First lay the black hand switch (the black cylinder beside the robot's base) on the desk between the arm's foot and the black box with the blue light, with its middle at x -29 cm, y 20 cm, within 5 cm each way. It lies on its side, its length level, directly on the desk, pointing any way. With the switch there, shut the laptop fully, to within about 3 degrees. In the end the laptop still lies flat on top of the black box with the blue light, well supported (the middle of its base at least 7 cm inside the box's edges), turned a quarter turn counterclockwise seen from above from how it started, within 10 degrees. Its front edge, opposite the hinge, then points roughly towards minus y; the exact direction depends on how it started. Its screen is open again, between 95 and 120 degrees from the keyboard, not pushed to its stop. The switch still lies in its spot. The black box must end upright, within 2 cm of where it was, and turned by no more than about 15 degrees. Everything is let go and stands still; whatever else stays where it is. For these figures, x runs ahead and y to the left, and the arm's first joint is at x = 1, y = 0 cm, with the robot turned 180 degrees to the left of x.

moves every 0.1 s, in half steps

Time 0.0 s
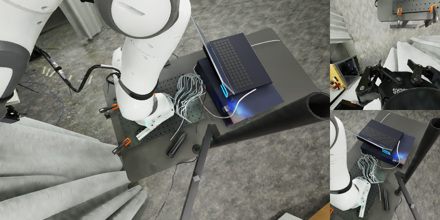C571 R369631302488597522538525411088e489532316

R540500461493494495500
R580500423485490490500
R606496400481488489500
R600496410483488489500
R596502413483486489500
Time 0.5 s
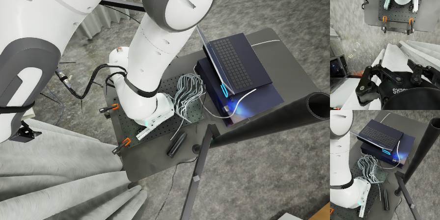C571 R389631282495600509548510413088e499536323

R598502413483486489500
R607500421487480492500
R610500427493472495500
R613502434496464497493
R614504440498460500493
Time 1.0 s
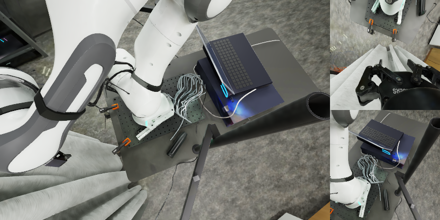C571 R417632262500600501569500428084e508543336

R615504444498460500490
R618502443500460500500
R618502443500460500491
R618502443500460500495
R567504467498478500500
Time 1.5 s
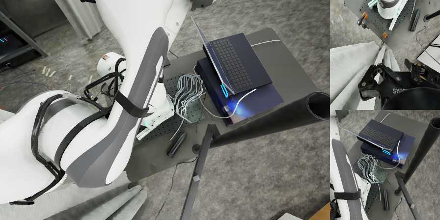C571 R447632247500600500590501457072e508548349

R517502492
R489500504
hold
hold
hold
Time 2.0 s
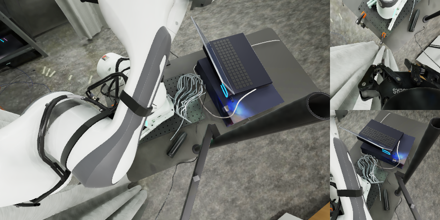C571 R447633247500600500591500458072e507548349

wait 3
R505506497502500498500e495494493
R516526486503498492500e485480478
R534556475506498487500e470462455
R552584465509500481500e458448431
R570604466511502477500e446442413
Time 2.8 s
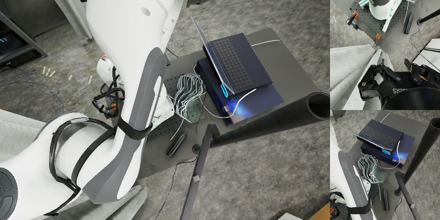C571 R456645243511599505590492458072e501541340

R585616470514502474500e438444398
R595624484514504472500e430450387
R605624499516508472500e429462380
R611620518518510474500e429476378
R610610532520510477500e433490379
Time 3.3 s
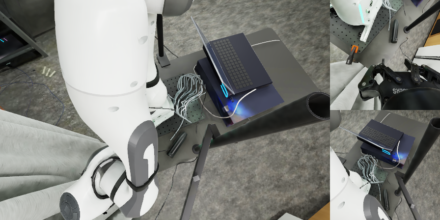C571 R483676244536591520584478450072e484532312

R605596542519512481500e436500383
R594578546519512483500e444510397
R578560546516508488500e456514415
R557542539513506492500e469514437
R533524523507504495500e483510463
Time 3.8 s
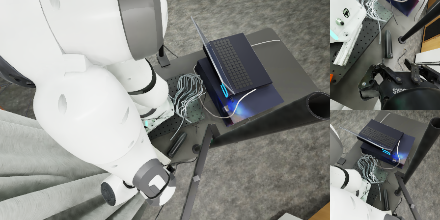C571 R504692255548582530577477440072e473533290

R511508508e492504487
hold
hold
hold
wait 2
R517520525
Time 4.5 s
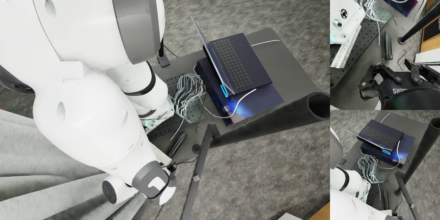C571 R505693256550582529576476439072e472534287

R531540547502502500500
R538554556
R532550541
R523536522
R514528514
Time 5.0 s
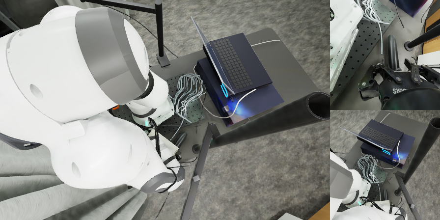C571 R512704268549582530576477439072e468540274

R508512501498500500460
R504504501500500500460
R502498498500500502460
R500498498500500500460
R500498498500500500460
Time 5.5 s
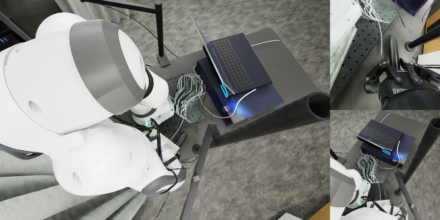C571 R513705268549582530576477439040e467541272

R500500498500500500460
R500500498500500500460
R500500498500500500460
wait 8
R483470491501500496490
R466440483499498492490
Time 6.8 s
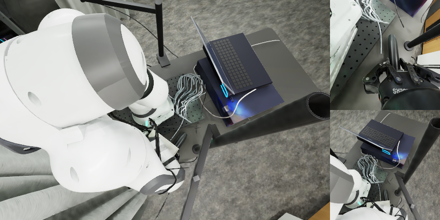C571 R511702266551581530575475439040e468540276

R446418484498496486490
R444422498499494482490
R449428501497492481490
R454424499495490481490
R473418504493484491490
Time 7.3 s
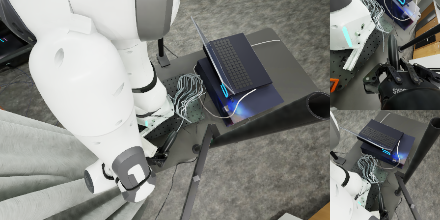C571 R499682264560574531575462446040e478531302

R483418504490484497490
R496452501494490501490
R501486504
R500508502
R499504496
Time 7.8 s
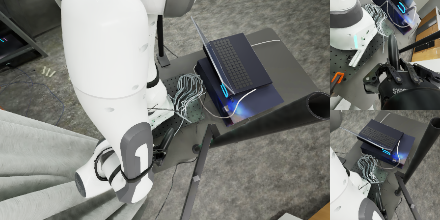C571 R497674265558575532578460452040e487532316

R499498496
hold
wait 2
R509450505493486507490
R519398509484472514490
R531364521477464517490
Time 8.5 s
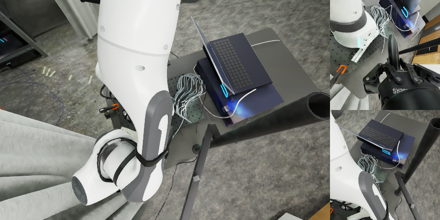C571 R500660266548581533586462467040e496539334

R532370533474466512490
R520382541473466508490
R520378545471462508490
R527378550471460508490e480624620
R527380550471460504490e469604586
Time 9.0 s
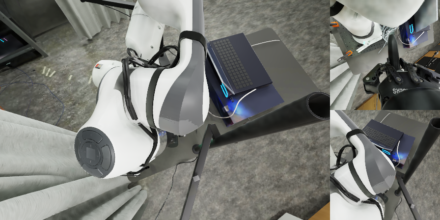C571 R506629277531592524594466510040e498569377

R523382550471460504490
R527380550469458506490
R529380553471456506490
R527382552471454506490
R512430528486474502490e450494509
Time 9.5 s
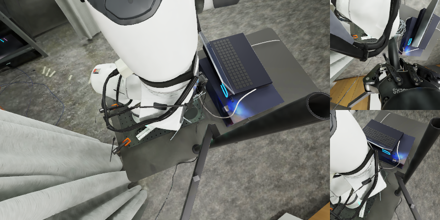C571 R513599290520598508583479552040e487583388

R501478506496494501490e478492501
R497510492
R499502490
R503494496
R502498498
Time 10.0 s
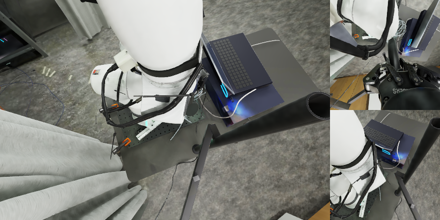C571 R513598290519598508582480553040e484582388

R500500498
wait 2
R535482534501494506490
R571466569500488514490
R594464593498478526490
R590476590496474530490e472486498
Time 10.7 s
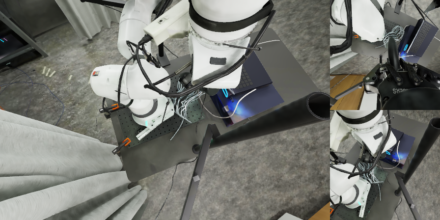C571 R527593304506599508577490563040e483582388

R591518556503468533490e488456482
R599546529511462534490
R589580485518470529490
R579590459519478523490
R563596455520486517490
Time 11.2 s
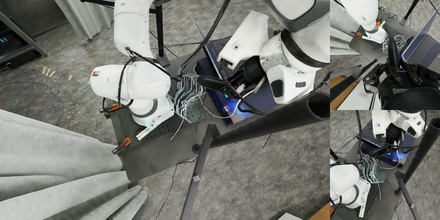C571 R549610306478596519558497581040e491569379

R562600461518490515490
R556604464518496513490e564454437
R550608461518500513490e571456428
R546610462519504509490
R542612462517506509490
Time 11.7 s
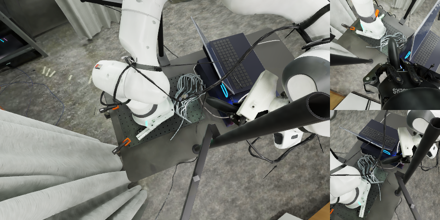C571 R562638296469588535558489581040e509559362

R535618467515510510490
R531620468513512510490
R526618472513514508490e578518425
R522620473515514508490e576528422
R522622477515514508490
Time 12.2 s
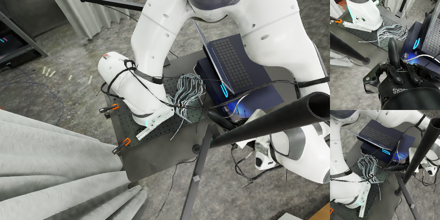C571 R568669288468581550568483571040e530565344

R520624477515514510490
R515626482513512510490
R514624488511510510490
R509596491507506507490
R505574497505504505490
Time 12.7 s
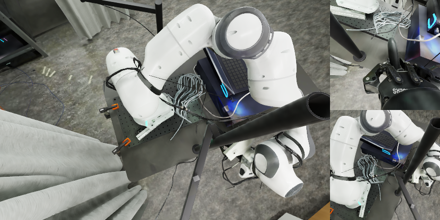C571 R572698284468573560576481562040e546582330

R502542502505498495490
R498528502504494486490
R496518501501496492490
R493514505
R495508503e501498496
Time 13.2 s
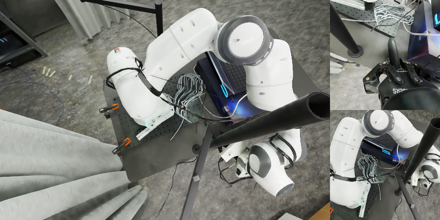C571 R572704284471574561573475564040e547584329

R496504499
R496504499
R494504501
R493504503
R496502501
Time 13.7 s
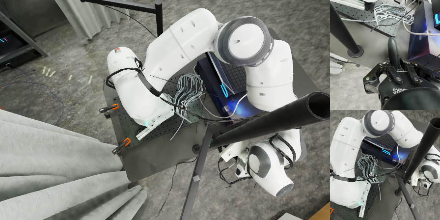C571 R572704284471573561573476564040e547584328

hold
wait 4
R500500500500500500516
R500500500500500500516
R500500500500500500516
R500500500500500500510
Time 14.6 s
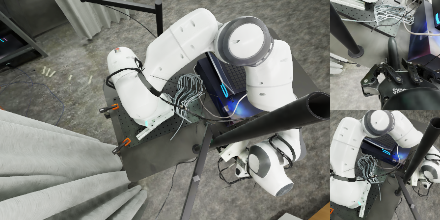C571 R572704284471573561573476564055e547583328

hold
hold
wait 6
R495430503493500505500
R493360509489500508500
R491326523486494500500
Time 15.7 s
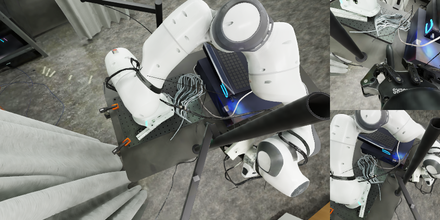C571 R571686285468576557573481566056e541575334

R484352526485488494500
R472380526485484494500
R476374529485484492500
R473366532485486492500e387424550
R469370534485486492500e384438550
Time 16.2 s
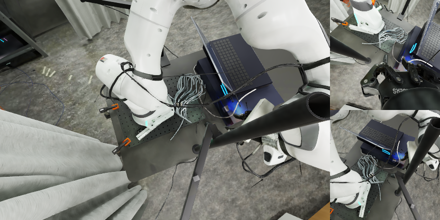C571 R566652292467585541562486577056e516555349

R464374539483488493510
R460374541481490493510
R451378543479494491519
R447382543479498489511
R439386542480504487521e400536576
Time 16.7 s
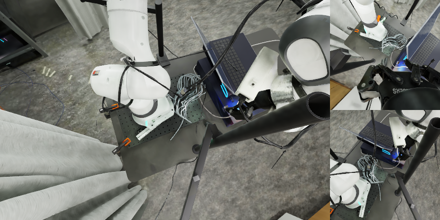C571 R555620302473593523556496583077e491554367

R435388543480508485512e403544567
R460436526489504490510
R484484510
R505512491
R505502493
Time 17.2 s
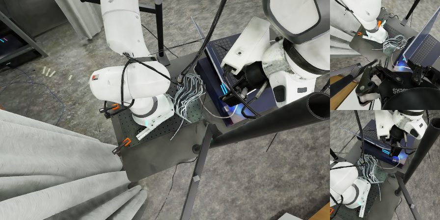C571 R548609305478596517558499581088e480559374

R503494507
R501496508
hold
hold
hold
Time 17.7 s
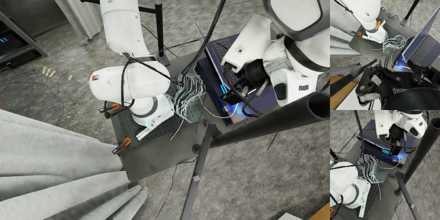C571 R548608306478596517558498581088e479559375

hold
R502502502e497502504
R502506512496504497500e485506508
R504512527493508495500e465514515
R506520543489510492500e440522522
R504524555487512490500e420526521
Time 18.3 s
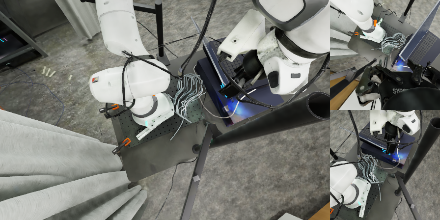C571 R550611312482598513563501578088e472563377

R503526561488514486500e407528517
R500526567491518480500e393534511
R497526572493520479500e380540503
R493526574495522477500e374544490
R491524575498522475500e370546477
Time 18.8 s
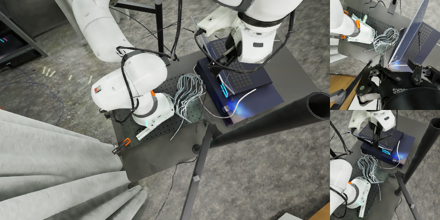C571 R550617330501600507575494566088e445572378

R487520573504524472500e366550462
R481516572510524473500e368550446
R480514568514522476500e378548434
R479510562517522478500e390548425
R478508555519522479500e401548419
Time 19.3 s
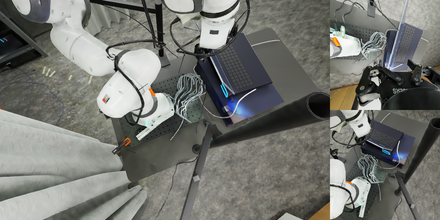C571 R545620348525596515584471546088e415585364

R477504549523518483500e414546414
R477504545522516487500e428540415
R481502536522514489500e446532425
R486500526517510492500e459530437
R487502518515508496500e471522451
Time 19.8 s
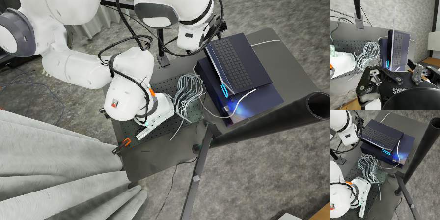C571 R540621358537589528585455529088e400595347

R494500511508504497500e486508472
Re494506489
hold
hold
hold
hold
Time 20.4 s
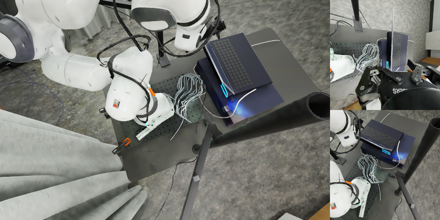C571 R540621359539587529584453527088e398596344

R507520509500502502487
R514538516500504502487
R524552518500502500469
R526554518500500498479e505470493
R518542515500500498470e505468493
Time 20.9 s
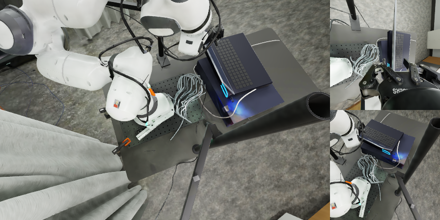C571 R544631362539588529585454526060e399593344

R512528512500500500479
R503508507500500500460
R504504501500500500460
R502498502500500498460
R500498502500500500465
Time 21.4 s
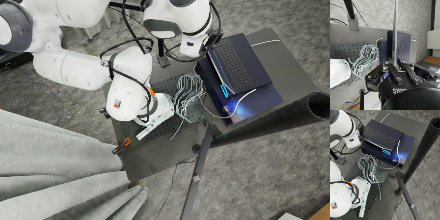C571 R545633363539588529585454525021e400590344

R500500500500500500475
R500500500500500500485
R502498500500500498490
R502498500500500500490
R502498500500500500490
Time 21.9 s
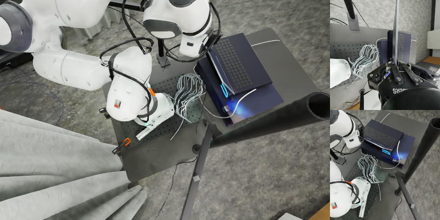C571 R545633363539588529585454526010e400590344

hold
hold
hold
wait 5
R514490504499500508490
R529480508496500516490
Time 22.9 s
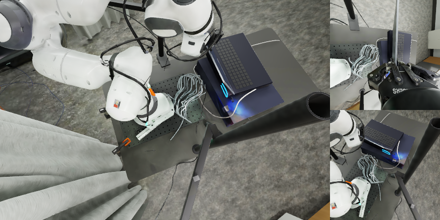C571 R546633363536589528586457526010e403586346

R548472515492500527490
R558470517491500531490
R558476519489498531491
R556482516490498529491
R556488518489500531492
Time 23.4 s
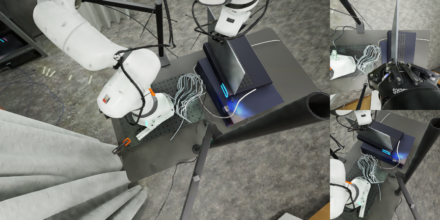C571 R560626368511597521594483529008e432559360

R558490519489500531492
R562496521489500533492
R560500521487500532493
R560506521487500532493
R560510521487500532493
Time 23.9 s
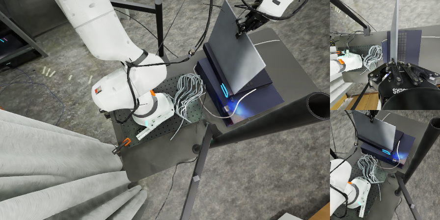C571 R576624372484598513595512529007e467545359

R558516519487498532493
R558520519487498534493
R548522515490498529494
R538524514490498525494
R517518511494498515494
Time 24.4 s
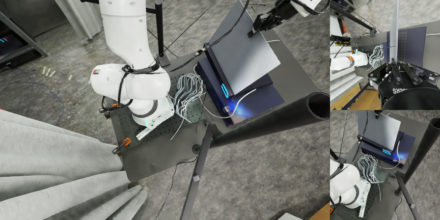C571 R588627376461592506589536528006e496549359

R501514506495498505494
R491512505
R491510505
R491510505
R491510505
R491510505
R491510505
R491510505
R492510503
R491510505
R491510505
R491510505
R495496505
R501482506
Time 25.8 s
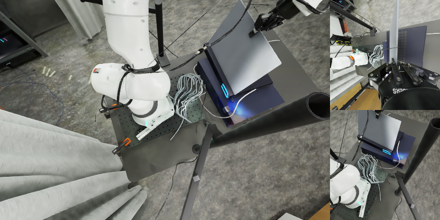C571 R589627376461592505589537528006e499550360

R507462507
R511442510
R514420512
R516414514
R520418515
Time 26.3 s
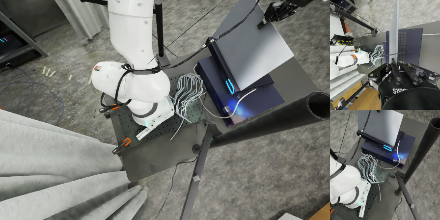C571 R593616377460592504589537528006e504552358

R524424516
R524432514502496502494
R523436511502490502494
R513450506502482502494
R510460503500476500494
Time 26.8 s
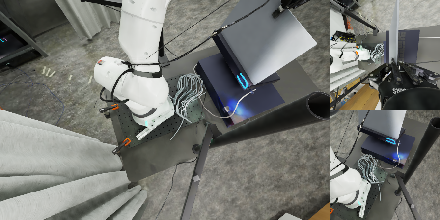C571 R600605378459591501586538535006e514557356

R500474498500468500494
R497478492498462500494
R494480487500460500494
R494478487500462500494
R494478487500462500494
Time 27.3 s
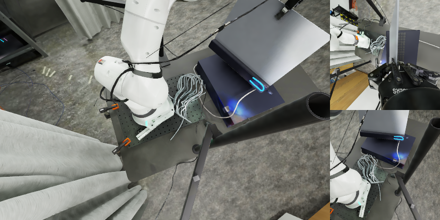C571 R601604374462592488569537562006e516559357

R494480487498460500494
R494482487498460498494
R494482485498460498494
R492480483500460498494
R489478480500460500494
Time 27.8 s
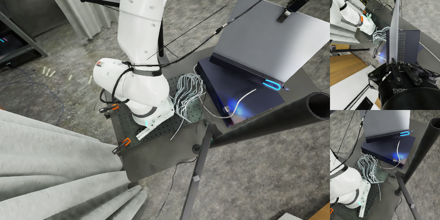C571 R602604370470592474543537582006e511557359

R489480480500460500494
R491482480498460498494
R493482481498462498494
R493480479498460498494
R491480476500460498494
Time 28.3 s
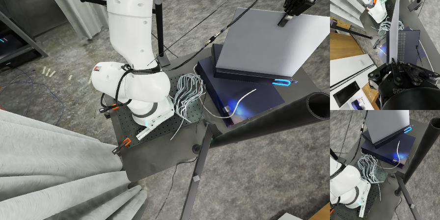C571 R601604365481592465511538592006e500551359

R491480476500460498494
R491480476498462498494
R493480477498462498494
R498482475498466498494
R499486478501472496494
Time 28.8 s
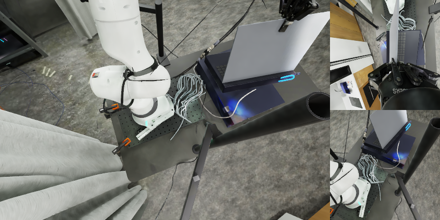C571 R600604358493592461481537591006e490543353

R501488482498480498494
R502486488498484498494
R506502485494492497494
R510516475493498495494
R513534470487500494494
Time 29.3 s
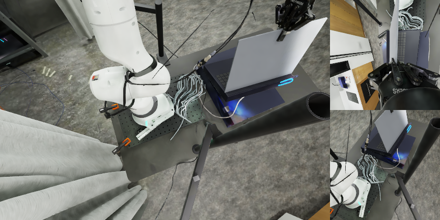C571 R601610352497591458474540588007e487541350

R514532472487498494494
R512524490491498495492
R509526493495500495491
R509522495497500495491
R509524495
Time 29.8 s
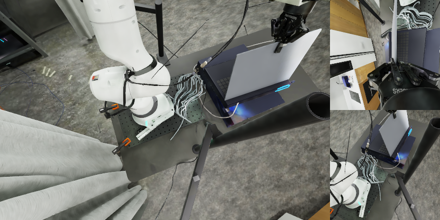C571 R602618348499589454474545586010e487542353

R510520497
R508512503
R508508503
R507510505
R508510503
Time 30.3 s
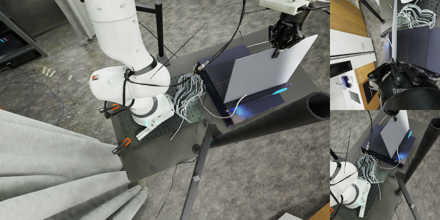C571 R603623346499588453474545586010e487543354

R507510505
R507506505
R507502507
R505496507
R505494507
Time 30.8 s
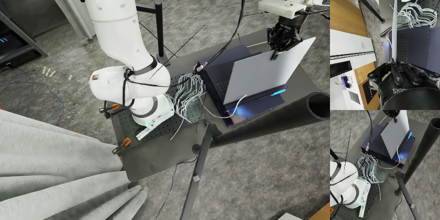C571 R603625346499588453474545586010e487543354

R505494507
R505494507
R505494507
R505494507
R505494505
R505494505
R506496503
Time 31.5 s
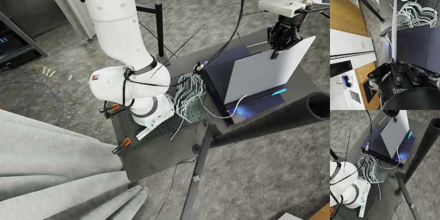C571 R603624347500588453475546585010e487543355

R504496501
hold
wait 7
Re508488475
Re515476450
R496500497e523468427
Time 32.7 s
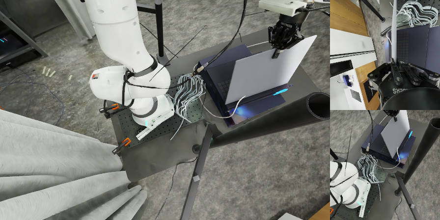C571 R604624347500588453475546585009e489542351

R496500499
R497500504
R497498508
R497502504
hold
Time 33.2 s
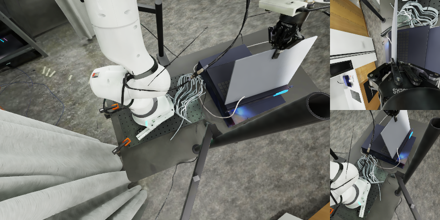C571 R604624346500588452475546585009e490540347

hold
R497500504
R497502504
hold
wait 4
R493518519490500499491
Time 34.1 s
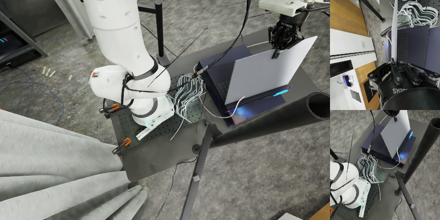C571 R604624347500588452475547585009e490540347

R489532537482500495491
R482542556473500492491
R481540558469500491492
R484536556469502491493
R486538555469502491493
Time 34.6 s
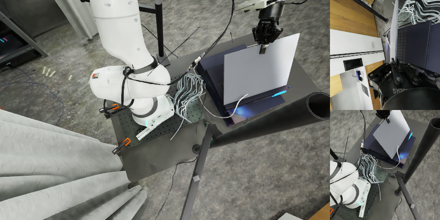C571 R599634360506573432479568570007e487550363

R488544551469502491493
R489548549469500491493
R492542539475500492493
R494534529481500495493
R500514512490502497520
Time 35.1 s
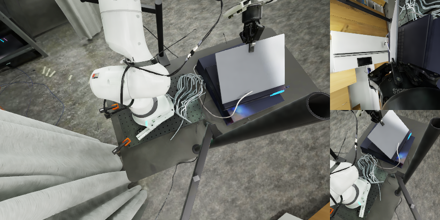C571 R596644369511555417485583553007e486565378

R501504504498502500520
R504500499502500500520
R501504492501500504511
R501508490
R501508492
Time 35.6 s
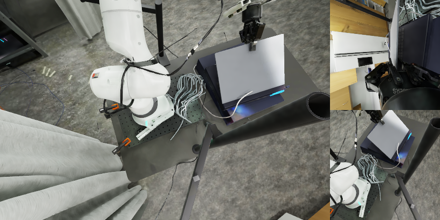C571 R597644370511555417485583553027e487566378

R501506496
hold
hold
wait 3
R495492518502498498500
R493486533
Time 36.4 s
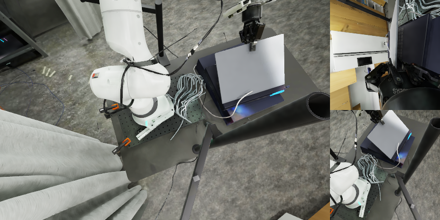C571 R597644372511556418485583554027e487567379

R487520549502496498500
R485560546502496498500
R490590539501496496500
R490598539503496496500
R494592529
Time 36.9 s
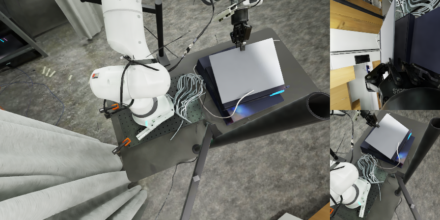C571 R593659382516556419484583554027e486574384

R495590521
R498572512
R501558508
R501534504
R502524502
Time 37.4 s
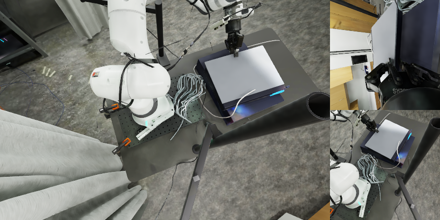C571 R593673385516556419484583554027e488581387

R502514502
R502510502
R500508502
R500508502
R502508502
R500506500
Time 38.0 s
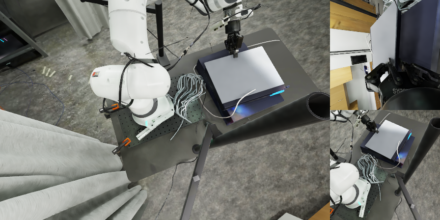C571 R593674385516556419484582554027e488581387

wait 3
R500498500
hold
R500498498
R499500496
R499488496
R499474496
R497448493
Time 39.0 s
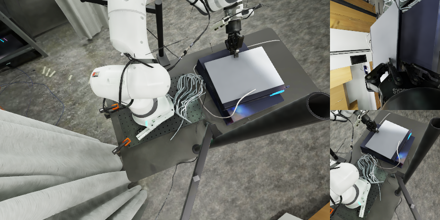C571 R593672385516557420484582555027e488580386

R495430493
R496412487
R499396478
R503392468
R504398462
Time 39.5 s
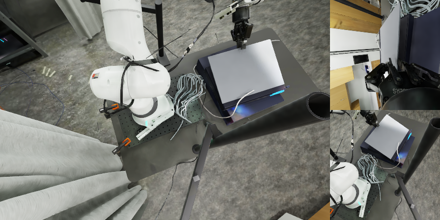C571 R594653382516559421484581556027e485570381

R506410458
R506420456494502499500
R504436460494502499500
R503448464
R502466476
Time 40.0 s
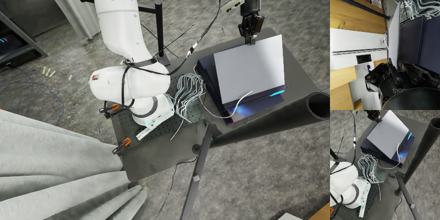C571 R595640375516558420485581556027e483563377

R499478482
R501492494496500501522
R502500500496500501522
R503516490496502499525
R502530484498502500515
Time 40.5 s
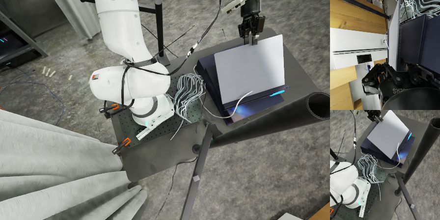C571 R596642374516557419484582555051e484563377

R504528474
R503518476498500500494
R500504488498500500460
R497496495498500500460
R496492499498502500460
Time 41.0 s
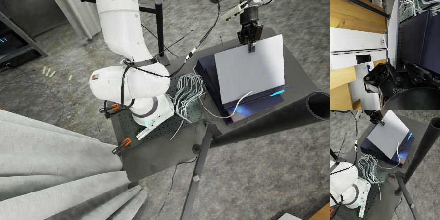C571 R597647371516557420484582555031e484564378

R496492497498502500464
R498492498498502500474
R498492498498500500484
R498494500498500500494
R498494500498500500494
R498494500498500500494
R498494500
R498494500
R498494500
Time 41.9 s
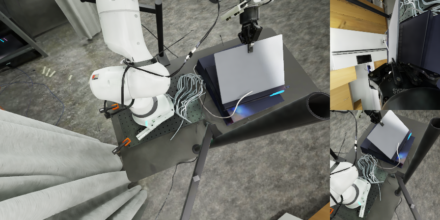C571 R597646370516556419484582554006e484563377

R500496500
R500496500
R502496498
R502496498
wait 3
R504482488514500504494
R507466477527500508494
R512452459543498512494
R513452453547498513494
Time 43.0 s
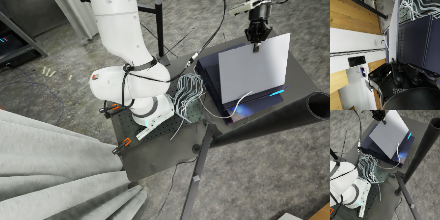C571 R599638364512572432480569570006e485552366

R513458451545498513494
R513462451543498512494
R514468447541498512494
R516470446541498512494
R519476442541500512494
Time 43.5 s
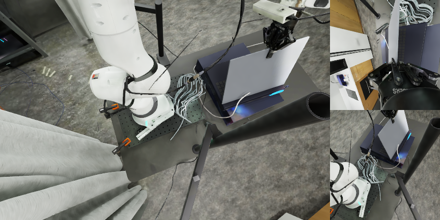C571 R603628349503593463473536589006e489537340

R521478440541500512494
R521484440541500512494
R523488439541500512494
R523494439541500510494
R525498439541500510494
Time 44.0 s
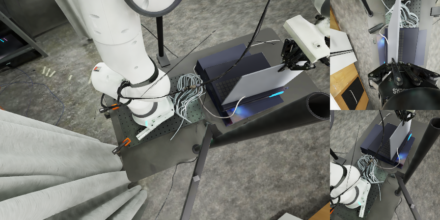C571 R607624331492600498470500596006e496535327

R527506441543500510494
R529510442543500512494
R525514455535500509494
R521516467529500508494
R514510490516500502494
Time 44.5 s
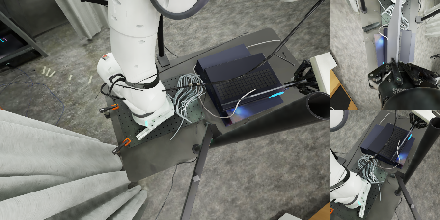C571 R611626317482595526471470591007e509541329

R510508503508502499494
R508506513
R508506513
R508506513
R508506513
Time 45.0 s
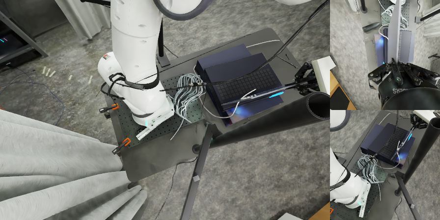C571 R612626317482595526471469591006e510542329

R506506513
R504506511
R504506511
R504506511
R504506511
R504506511
R504506511
R504506511
R504506511
R504506511
R504506511
R504506511502500500531
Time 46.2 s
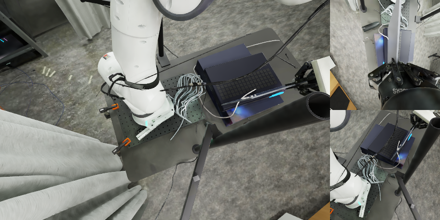C571 R612626317483595527471469591007e510541329

R504506511502500500531
R505506509502500500530
R502506498500502500520
R501504492498502500511
R501502496
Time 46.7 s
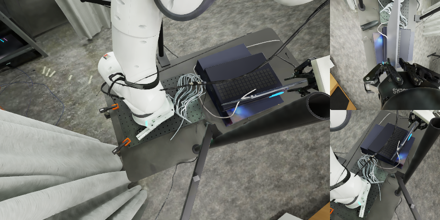C571 R613626318483594528472468590038e511542329

hold
hold
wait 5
R503476494500500500511
R508452487500500500511
R511428479502500500522
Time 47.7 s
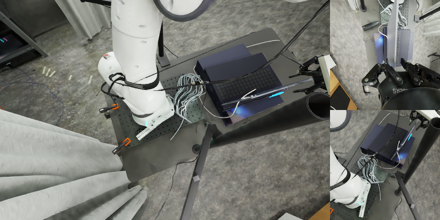C571 R614620316484595528472469591049e511542328

R511424477502500500513
R509444483500498502513
R507462493
R505486497
R502494498
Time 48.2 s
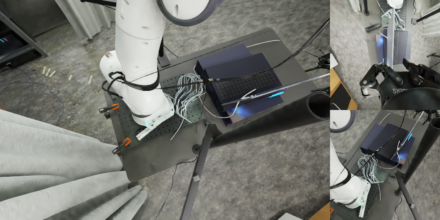C571 R616610313483595527471469591062e514543327

hold
hold
hold
hold
hold
hold
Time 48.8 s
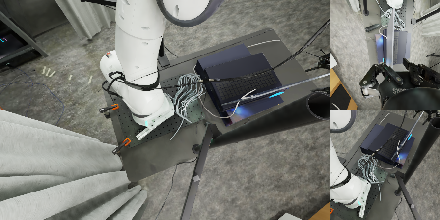C571 R616610313483595528471468590062e514543326

hold
hold
hold
hold
hold
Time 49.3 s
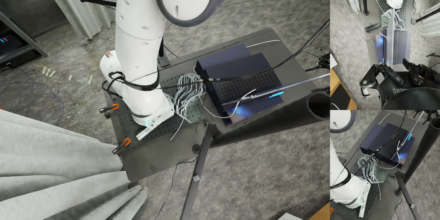C571 R616610313483595528471468590062e514543326

hold
hold
hold
hold
hold
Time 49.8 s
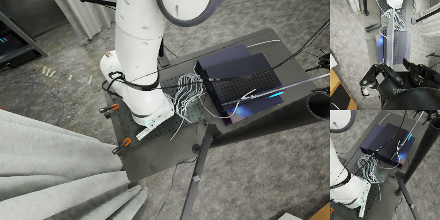C571 R616610313483595528471468590062e514543326

done
